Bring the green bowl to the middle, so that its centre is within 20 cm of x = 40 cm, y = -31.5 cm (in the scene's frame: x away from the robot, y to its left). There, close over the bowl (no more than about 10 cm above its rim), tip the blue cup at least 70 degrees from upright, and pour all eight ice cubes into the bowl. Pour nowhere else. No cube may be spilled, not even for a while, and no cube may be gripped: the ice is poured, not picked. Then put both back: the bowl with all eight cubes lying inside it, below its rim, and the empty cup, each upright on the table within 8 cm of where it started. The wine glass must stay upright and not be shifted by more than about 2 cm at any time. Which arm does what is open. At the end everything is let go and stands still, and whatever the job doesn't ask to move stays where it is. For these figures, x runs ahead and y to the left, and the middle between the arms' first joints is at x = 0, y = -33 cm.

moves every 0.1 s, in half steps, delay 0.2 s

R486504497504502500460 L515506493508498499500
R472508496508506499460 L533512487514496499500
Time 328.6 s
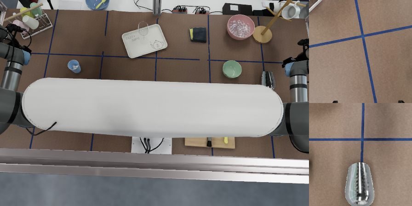C574 R710816396488599504599512498088 L295814413500600501597500476088

R443516493516510499460 L566524475528492498500
R421522488524514498490 L593534464540490497500
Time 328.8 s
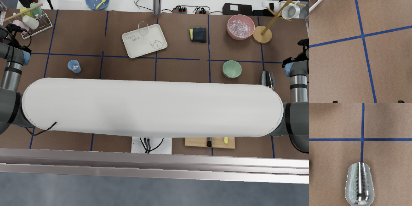C574 R710817396489599505599512498088 L296814413501600503597500477088

R394532485532520497461 L623546454554486496500
R374540482538524497475 L646554446564484493500
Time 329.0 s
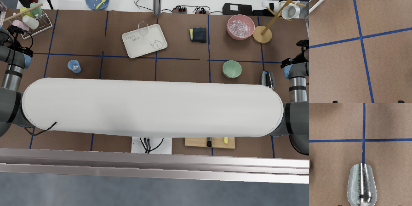C574 R706818396489599509599511496067 L300816411501600509598501479088

R356548482544528496489 L666562440574482492500
R342552481548530498494 L679566437579482489500
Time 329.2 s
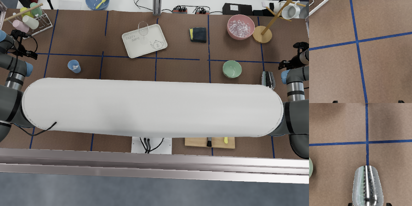C574 R700820395491598516599510492048 L307820409500598520598504482088

R334560481552532498500 L678564439579482488500
R330564484554532500500 L674560444577482486500
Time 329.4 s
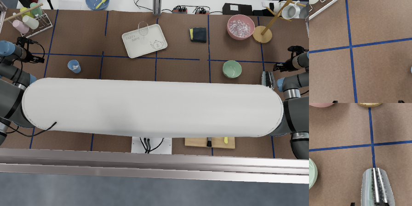C574 R689825394495596527599509486042 L319826404498592539599508487088

R330570486554532502500 L666560448573484484500
R335574489554532502500 L659562453571484484500
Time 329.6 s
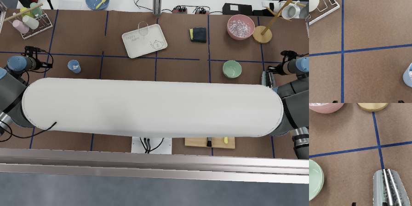C574 R682828393498594535598509482042 L326830402498587550599508491088

R347574492550530502500 L655570457571484486500
R361574495546526502500 L655578459571484486500
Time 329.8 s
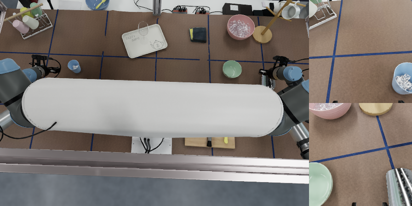C574 R670834392502588548596511475042 L338835399497577564600506497088

R387564497540522501500 L638574465565488489500
R410556499532518501500 L618570468555490491500
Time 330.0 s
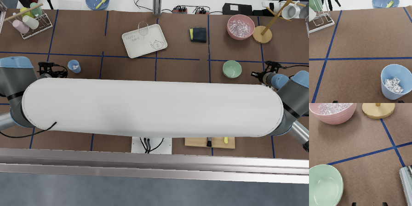C574 R661839392505583556595514471042 L346839397496567574600504502088

R440538499522512500500 L586548475540496493500
R464524499514508501500 L555532483524498496500
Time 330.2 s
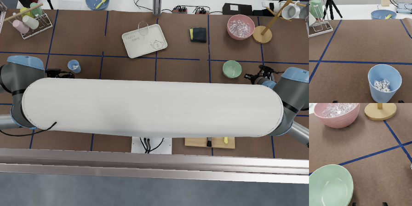C574 R657842392507579561594516468042 L352843396495559581600503504088

R478514500508504501500 L531518489514500497500
R488508501 L516508495506500500500
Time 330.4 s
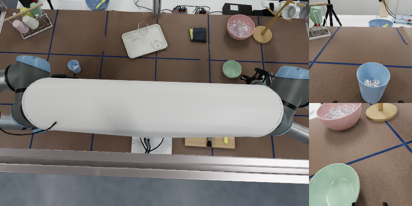C574 R654844392509576564593517467042 L357846394495553585600501505088

R494504500 L508504497
R496502500 L504502500
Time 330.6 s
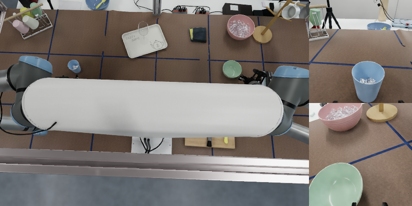C574 R652845392509575565592518466042 L358846394495551586600500505088

hold
hold
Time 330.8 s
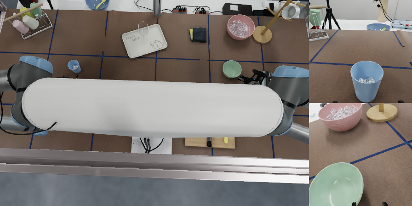C574 R652845392509575565592518466042 L359847394495550586600501505088

hold
hold
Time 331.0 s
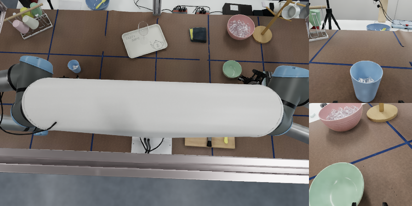C574 R652845392509575565592518466042 L359847394495550586600501505088

hold
R501510518 L500508522
R503518536 L498516544
R507542564 L497534585
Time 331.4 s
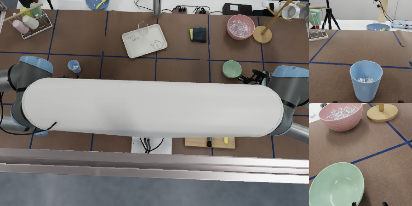C574 R652845392509575565592518466042 L359847394495550586600501505088

R509564586 L496552619
R509574590 L496560629
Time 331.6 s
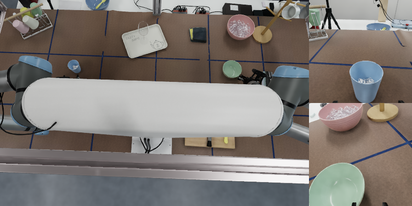C574 R652848396509575565592518466042 L359849398495551586600501505088

R509576586 L496562627
R508566570 L497552607
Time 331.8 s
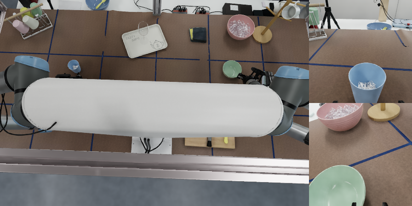C574 R653852401509575565592518466042 L358853406495551586600501505088

R507556558 L497542587
R505540540500500500486 L497530560
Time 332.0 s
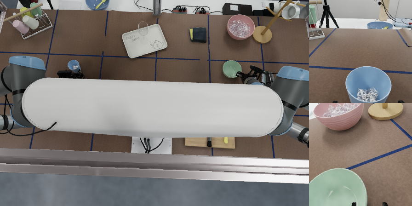C574 R653856405509575565592518466042 L358856411495551586600501505088

R504526526500500500486 L499518540
R501516516500500500460 L498510524502500498470
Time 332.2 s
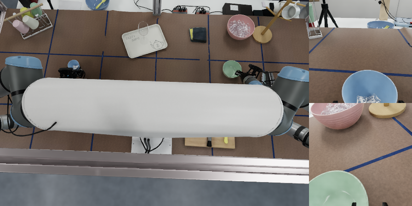C574 R654859408509575565592518466042 L358858416495551586600501505088

R501508510500500500460 L499506516502500498470
R500504506500500500464 L499502508502500498470
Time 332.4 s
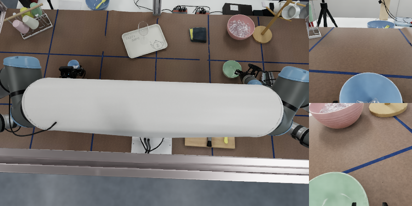C574 R654860409509575565592518466036 L358859418495551586600501505088

R500502504500500500472 L500502506
R500500502500500500479 L500500502500500500479
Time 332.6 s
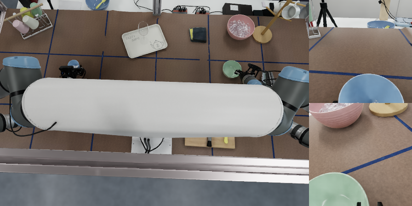C574 R654861410509575565592518466014 L358859419496550586600500505076

R502500502500500500492 L500500502500500500487
R500500500500500500493 L500500502500500500487
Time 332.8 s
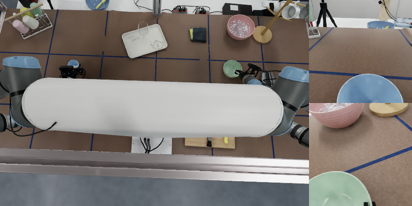C574 R654861410509575565592518466008 L358860419496550586600500505072

R500500500500500500493 L500500500500500500487
R500478500 L500478500
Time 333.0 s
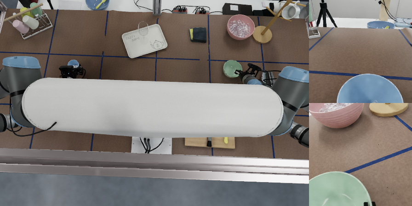C574 R654860410509575565592518466008 L358859419496550586600500505072

R498456500 L500458500
R470420500 L508414501500504500490
R444392499500498500493 L512378503500510500490
R394388499500490500493 L547354506500530500490
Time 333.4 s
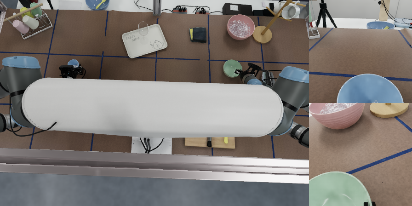C574 R653858410509575565592518466008 L359857419496550586600500505072

R352394500500482500493 L579340508500550500490
R317412501500476500493 L623350512500566500490
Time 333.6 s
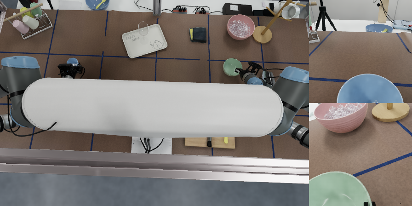C574 R649851410508575565593518467008 L360849420498550586600500502072

R295430501500472500493 L656364513502576500490
R279444502500470500493 L680384515502582500490
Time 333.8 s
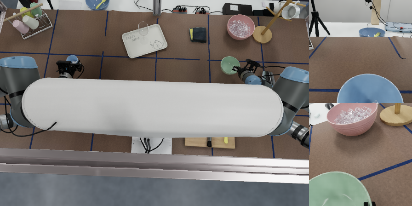C574 R640845410506575565594518470008 L365840420508551586600500491072

R273454500500468500493 L698402518504586500490
R269464501500468500493 L710418517504586500490
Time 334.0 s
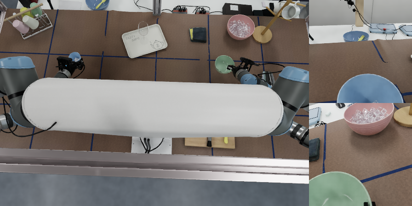C574 R627841411502575566595518476008 L374833421521551583597500475072

R267468501500468500493 L714430517504588500490
R267474501500468500493 L714442517508586505490
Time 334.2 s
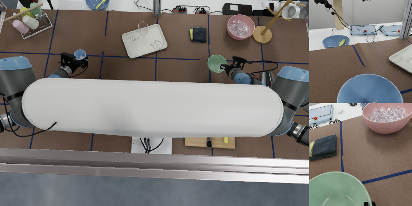C574 R610838411497575566597518484008 L390826423539551577589500454072

R265478501500468500493 L714450517515586511490
R265480501500466500493 L710458517524584518490
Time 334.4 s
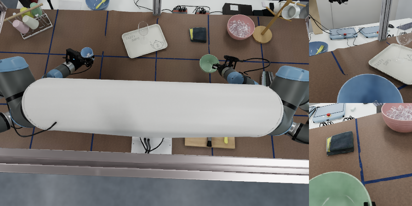C574 R596837412492575565598518491008 L403823424552550569579501439072

R265482501500466500493 L706464517532582525490
R265484499500466500493 L700470516537578531490
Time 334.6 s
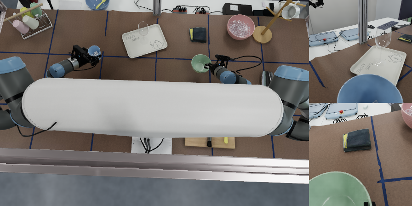C574 R582836412488575564598518497008 L416820425562550560567506426072

R265488499500468500493 L694474516541576537490
R265490499500468500493 L688478517542572543490
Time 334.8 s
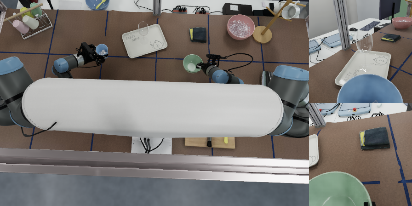C574 R572835412484575564598518503008 L425819426568549555557513419072

R265492499500468500493 L684482515544570545490
R265492499500468500493 L680484515542566551490
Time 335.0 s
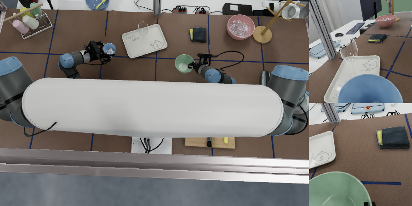C574 R558834412480575563598518509008 L437818427572550548542524412072

R265494499500468500493 L676488514542564553490
R273496500500474500493 L670490514541556555490
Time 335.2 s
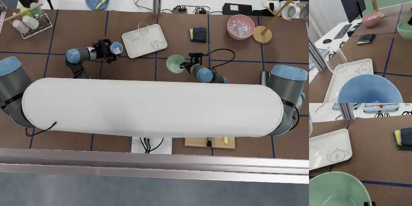C574 R544834413476575561597518516008 L448817428573553542526535410072

R281496500500480500493 L662492513541550555490
R313498499500488500493 L643492508538536547490
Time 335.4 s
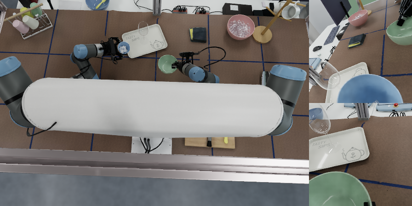C574 R530833413472575560596518522008 L459816429572558538510546411072

R341498499500494500493 L627496504535524537490
R392498499 L589496503526514524490
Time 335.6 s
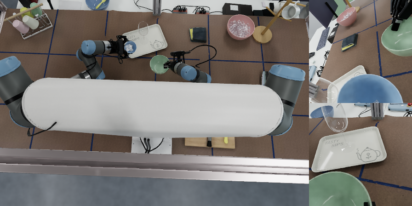C574 R517833413469575558595518526008 L468816430569563536496553415072

R432500498 L556498499517506515490
R462500497 L532498497511504507490
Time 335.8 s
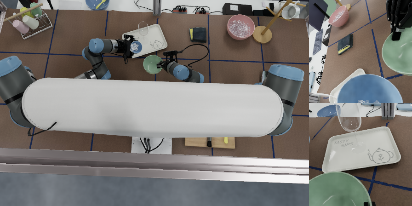C574 R508833413469575558595518527008 L475815431566565538488558420072

R482502497 L516500497504502504490
R492502499 L510500497
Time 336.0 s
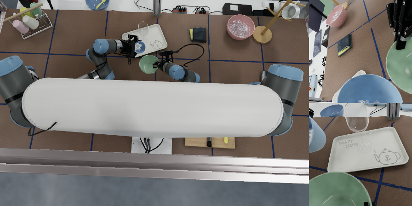C574 R504833413469575558595518527008 L478815431564566539485561422072

L506500498
R504500500 L504498498
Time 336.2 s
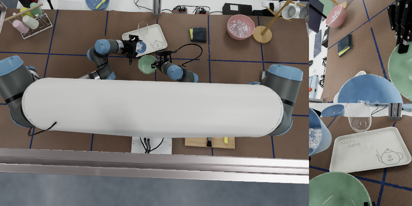C574 R503833413469575558595518527008 L479815431564566539485561422072

R506500500
R508500499
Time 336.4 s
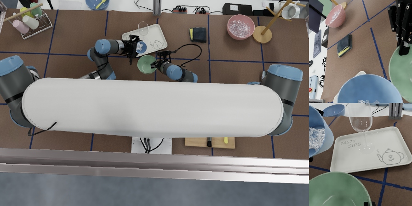C574 R502833413469575558595518527008 L479815430564566539484561423072

R508500499
R506498500
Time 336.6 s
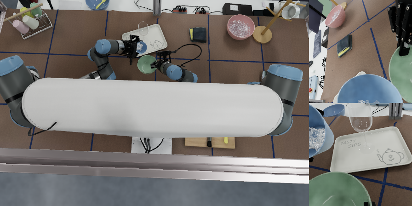C574 R503833413469575558595518527008 L480815430564566539484561423072

hold
hold
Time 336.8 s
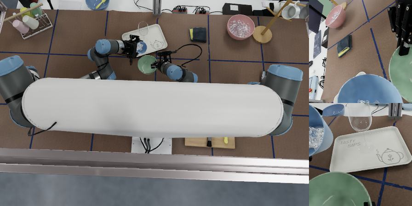C574 R503833413469575558595518527008 L480815430564566539484561423072

hold
hold
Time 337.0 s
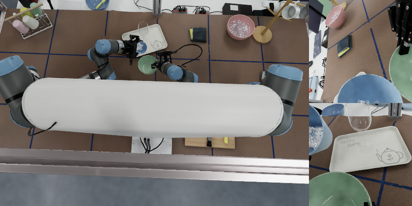C574 R503833413469575558595518527008 L479815430564566539484561422072

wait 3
L500500500510500505490
L500500498521500510490
L503498494544500522490
L507500485561500533490
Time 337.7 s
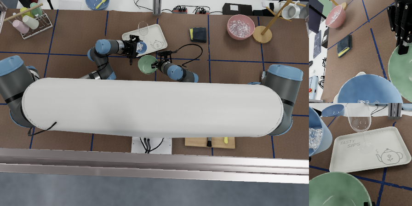C574 R503833413469575558595518527008 L479815430563566542483564425072

L510498481576500542490
L512496475586500547490
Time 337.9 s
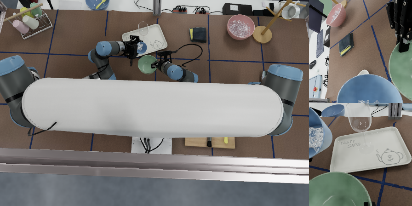C574 R503833413469575558595518527008 L480815430559564549480571433072

L514492471590500549490
L515490467590500549490
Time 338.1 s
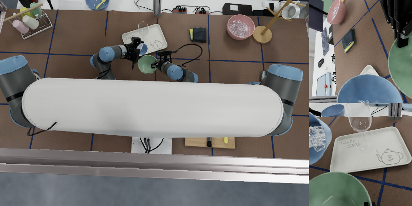C574 R503833413469575558595518527008 L480815429555561557475578442072

L513486467586498547490
L515484465580498544490
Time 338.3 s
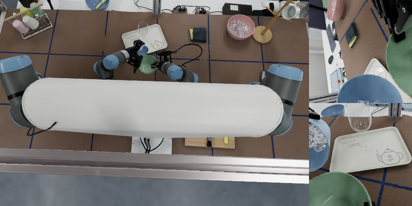C574 R503833413469575558595518527008 L481815428549554568466584458072

L514484469574498540490
L514484471567498537490
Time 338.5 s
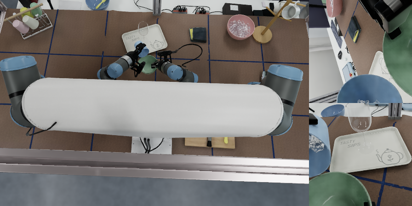C574 R503833413469575558595518527008 L482814426544545578458587474072

L512484473561500533490
L512484475555500530490
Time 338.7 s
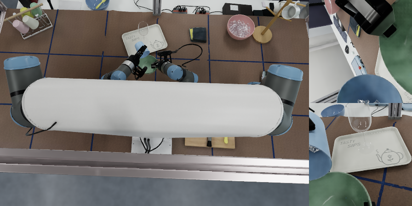C574 R503833413469575558595518527008 L483812424541536584451586487072

L510488477546500526490
L509490481540498523490
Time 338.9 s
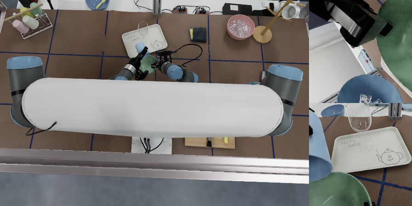C574 R503833413469575558595518527008 L484811423539528588445584498072

L507494485530498518490
L505496488521498512490
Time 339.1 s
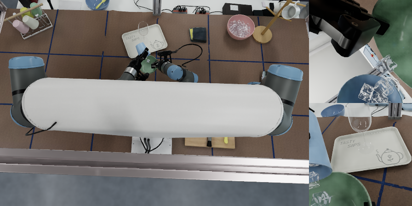C574 R503833413469575558595518527008 L484810421537520591440580507072

L503500494508500505490
L502502498498500500490
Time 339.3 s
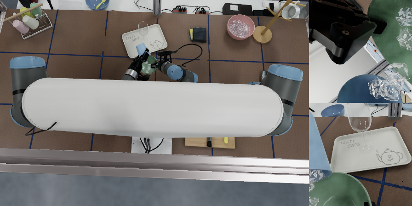C574 R503833413469575558595518527007 L484810421536517592438578510072

L498508506477500488490
L495514514458500477490
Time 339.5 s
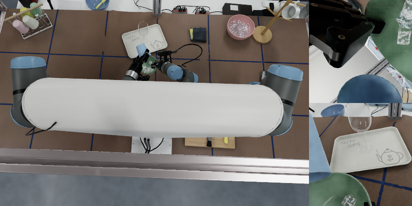C574 R503833413469575558595518527007 L484810421536516592437577511072

L486518525433500463490
L481524532414500453490
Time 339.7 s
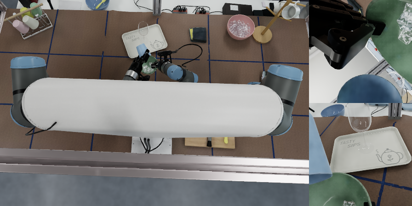C574 R503833413469575558595518527007 L485810421537519591440579508072

L477522536397500446490
L475522538387498443490
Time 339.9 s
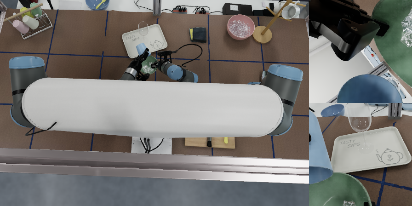C574 R503833413469575558595518527007 L484812423541532585449585492072

L475516534387498443490
L475512532389498445490
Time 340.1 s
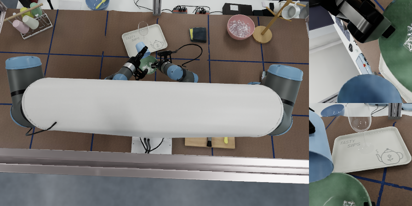C574 R503833413469575558595518527007 L483813425544542579456587478072

L480506524404498454490
L483502517421498460490
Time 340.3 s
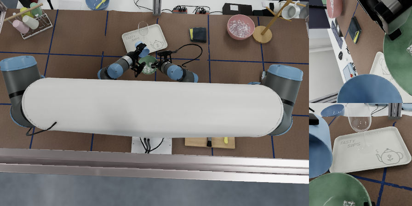C574 R503833413469575558595518527007 L481815428552557564469582452072

L489500511446498472490
L495498506466500483490
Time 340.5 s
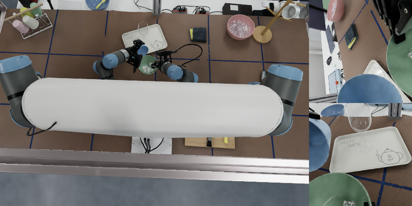C574 R503833413469575558595518527007 L480815429556562556475576440072

L496498504481500491490
L500498502492500497490
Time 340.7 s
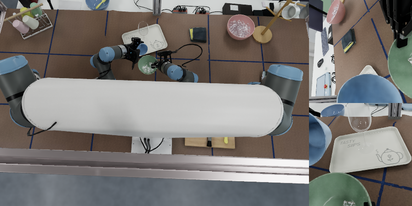C574 R503833413469575558595518527007 L480815429559564549480571432072

hold
hold
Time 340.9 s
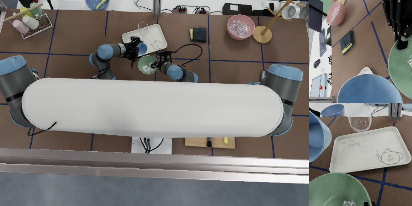C574 R503833413469575558595518527007 L479815430560565547481569430072

hold
hold
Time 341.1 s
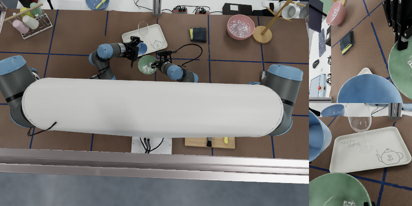C574 R503833413469575558595518527007 L480815430560565547481568430072

hold
hold
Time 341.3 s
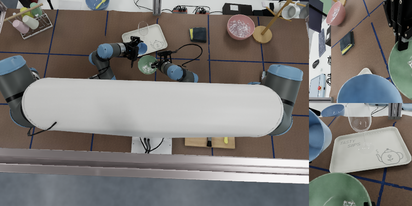C574 R503833413469575558595518527007 L480815430560565547481568429072

R524500500 L478502500492500495490
R550500500 L456502498481500490490
R598502498 L419502493472492474490
R643500500500502498493 L389502491463482461490
R681502499500510498493 L364504487458470449490
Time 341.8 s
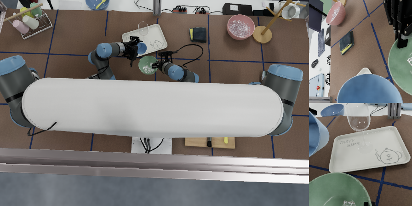C574 R508833412469575558595518527007 L475815430563565543485565425072

R707502499500518500493 L346504486455460441490
R723502498500526500493 L334506485455452437490
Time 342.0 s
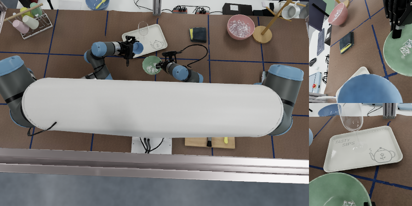C574 R519833412470575558595518526007 L468815429567562542495559419072

R731502497500530500493 L328508484453444438490
R737502497500532500493 L320510483453438440490
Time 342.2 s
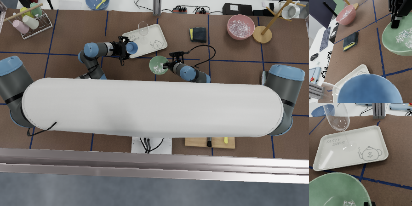C574 R528834412472576559596518523007 L461815429569559542506553415072

R739504497500532500493 L316512483451436442490
R739506497500534500493 L310514481452430448490
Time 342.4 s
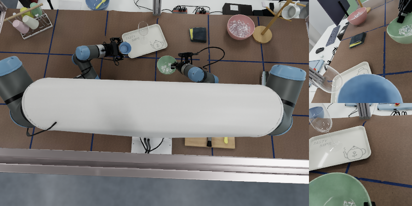C574 R542834412476576561597518516007 L450816428571554545523543412072

R739506497500534500493 L304518482452428452490
R739508499502534500493 L296522481457422459490
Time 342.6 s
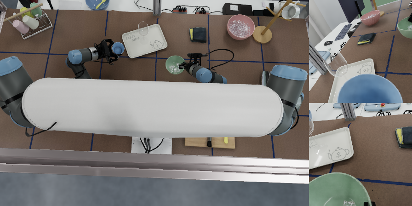C574 R557835412480576562598518510007 L439817427571550550540530413072

R739510499502534500493 L289526477459420465490
R741512496502534500493 L281532476472416474490
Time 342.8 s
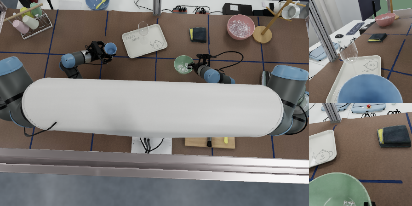C574 R574835411485576564598518501007 L424819426566549557559514420072

R741514496500534500493 L275538476482414481490
R741518496500534500493 L273546476491412489490
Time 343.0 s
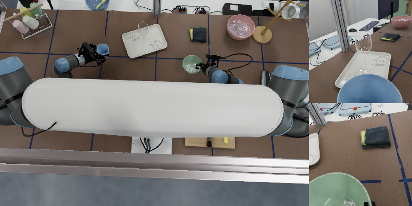C574 R585836411489576565598518496007 L414820425560550562569506428072

R741524496500534500493 L271554475498410494490
R740532494500534500493 L275570474500410498490
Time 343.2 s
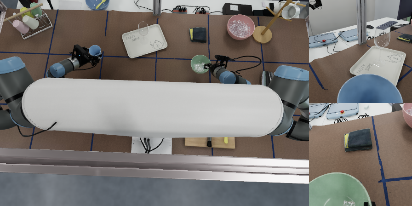C574 R599837411493575565598518489007 L401823424550550571581501442072

R738538495500534500493 L281584474500410500490
R732552495500532500493 L307612476502412500490
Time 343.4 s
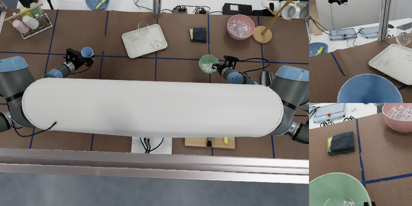C574 R613838411498575566597518483007 L387827423536551579591500459072

R728564495500530500493 L332636478502414500490
R690580494500524500493 L376642484502436500490
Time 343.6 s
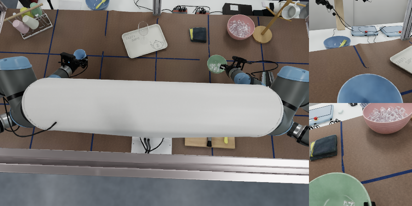C574 R631842411503575566595518474007 L371834421516551585598500482072

R656592495500516500493 L417638487502456500490
R606592495500510500493 L453616490502476500490
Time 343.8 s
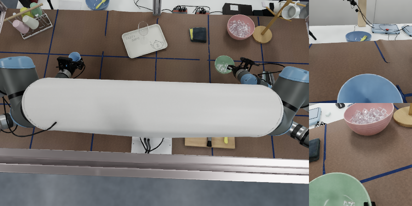C574 R640845410506575565594518470007 L364841421505551586600500495072

R570586496 L475598494502488500490
R540572499 L490576495
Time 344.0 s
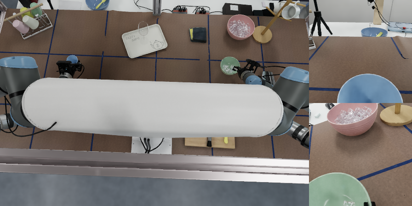C574 R650852410508576565593518467007 L359851420497550586600500504072

R518558501 L496558496
R508540501 L500538498
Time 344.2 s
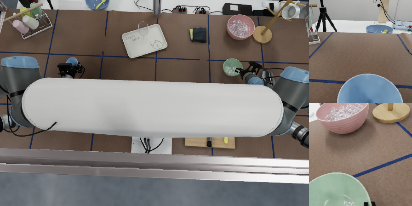C574 R653855410508576565592518467007 L358855420495550586600500505072

R504524502 L502524498
R502514502 L502512498
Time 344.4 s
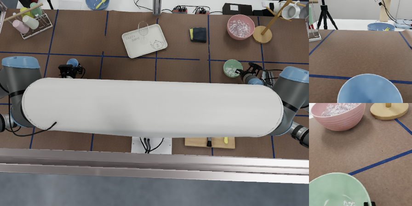C574 R654859410509576565592518466007 L358858420495550587600500505072

R502508502 L502506498
R502504502 L502504498
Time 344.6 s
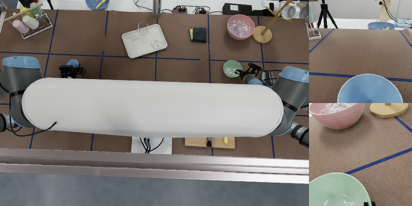C574 R654860410509576565592518466007 L358859420495550587600500506072

hold
hold
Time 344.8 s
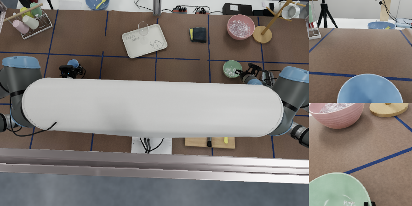C574 R654860410509576565592518466007 L358859420495550587600500505072

R500500500500500498523 L502500498498500500516
R500498498500500498523 L502498496498500500516
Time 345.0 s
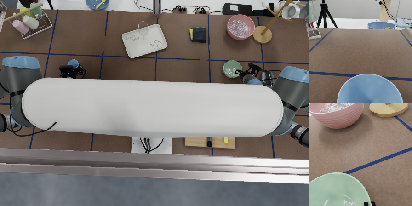C574 R654860410509576565592518466007 L358859420495550587600500505072

R499484486500500498523 L503490482498500500516
R496472476500500500523 L503482468498500500516
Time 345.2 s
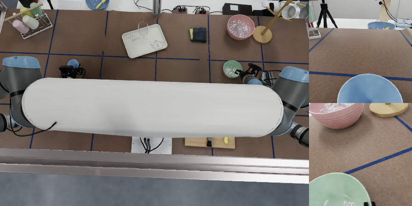C574 R654860410509575565592518466009 L358859419495550587600500505073

R494442454500500500520 L501460442500500500515
R493418436500500500505 L501442420
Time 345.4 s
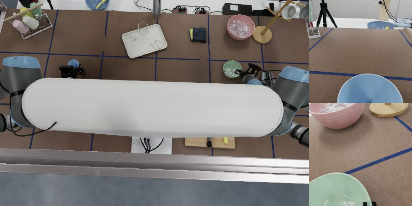C574 R653859409509575565592518466027 L358859418496550586600500505088

R492396426 L502422405
R491380420 L502408400
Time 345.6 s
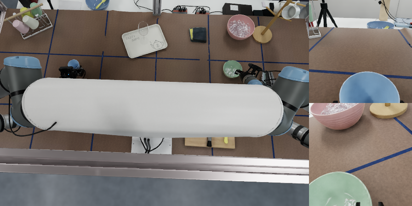C574 R653856407509575565592518466030 L359857415496550586600500505088

R492388432 L503412413
R493400444 L502418432
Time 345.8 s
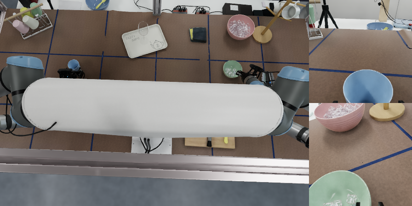C574 R652848401509575565592518466030 L359851407496550586600500505088

R497430464 L500440456
R498456478 L500460474
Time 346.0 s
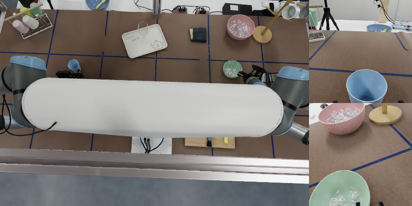C574 R652841397509575565592518466030 L359846402496550586600500505088

R499476488 L499476486
R502488494 L498486494
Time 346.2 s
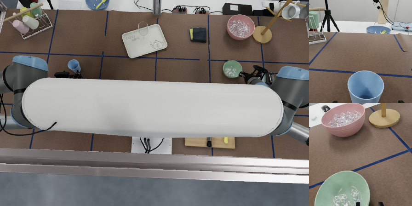C574 R652839396509575565592518466030 L359844401496550586600500505088

R502494496 L498492496
R502496496 L498496498
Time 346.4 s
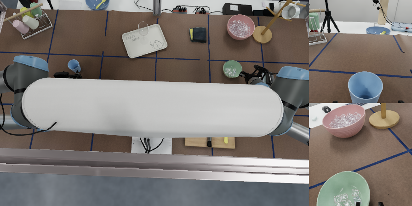C574 R652838396509575565592518466030 L359842400496550586600500505088

R502498498
hold
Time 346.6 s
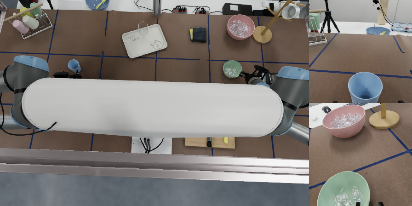C574 R652837395509575565592518466030 L359842400496550586600500505088

hold
hold
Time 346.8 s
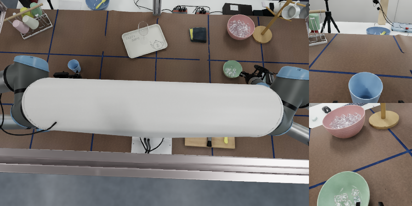C574 R652837395509575565592518466030 L359842400495550586600500505088

hold
hold
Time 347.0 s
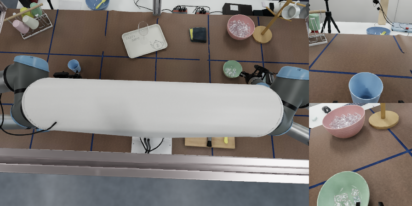C574 R652837395509575565592518466030 L359842400495550586600500505088

hold
hold
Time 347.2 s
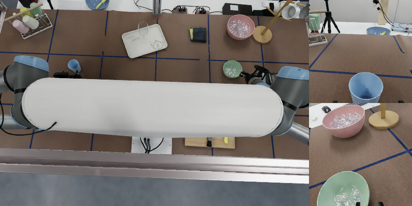C574 R652837395509575565592518466030 L359842400495550586600500505088

hold
hold
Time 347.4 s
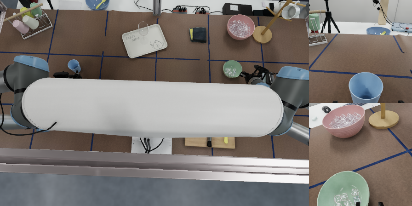C574 R652837395509575565592518466030 L359842400495550586600500505088

hold
hold
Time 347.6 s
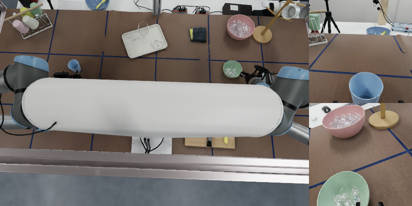C574 R652837395509575565592518466030 L359842400495550586600500505088

hold
hold
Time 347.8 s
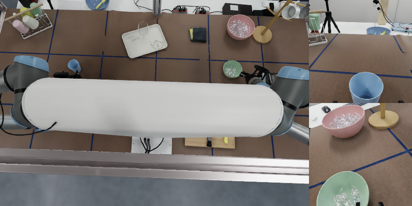C574 R652837395509575565592518466030 L359842400495550586600500505088

hold
hold
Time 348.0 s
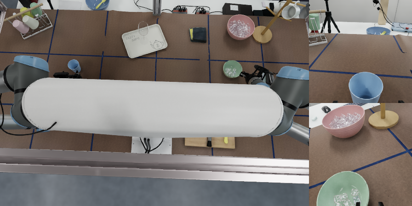C574 R652837395509575565592518466030 L359842400495550586600500505088

done
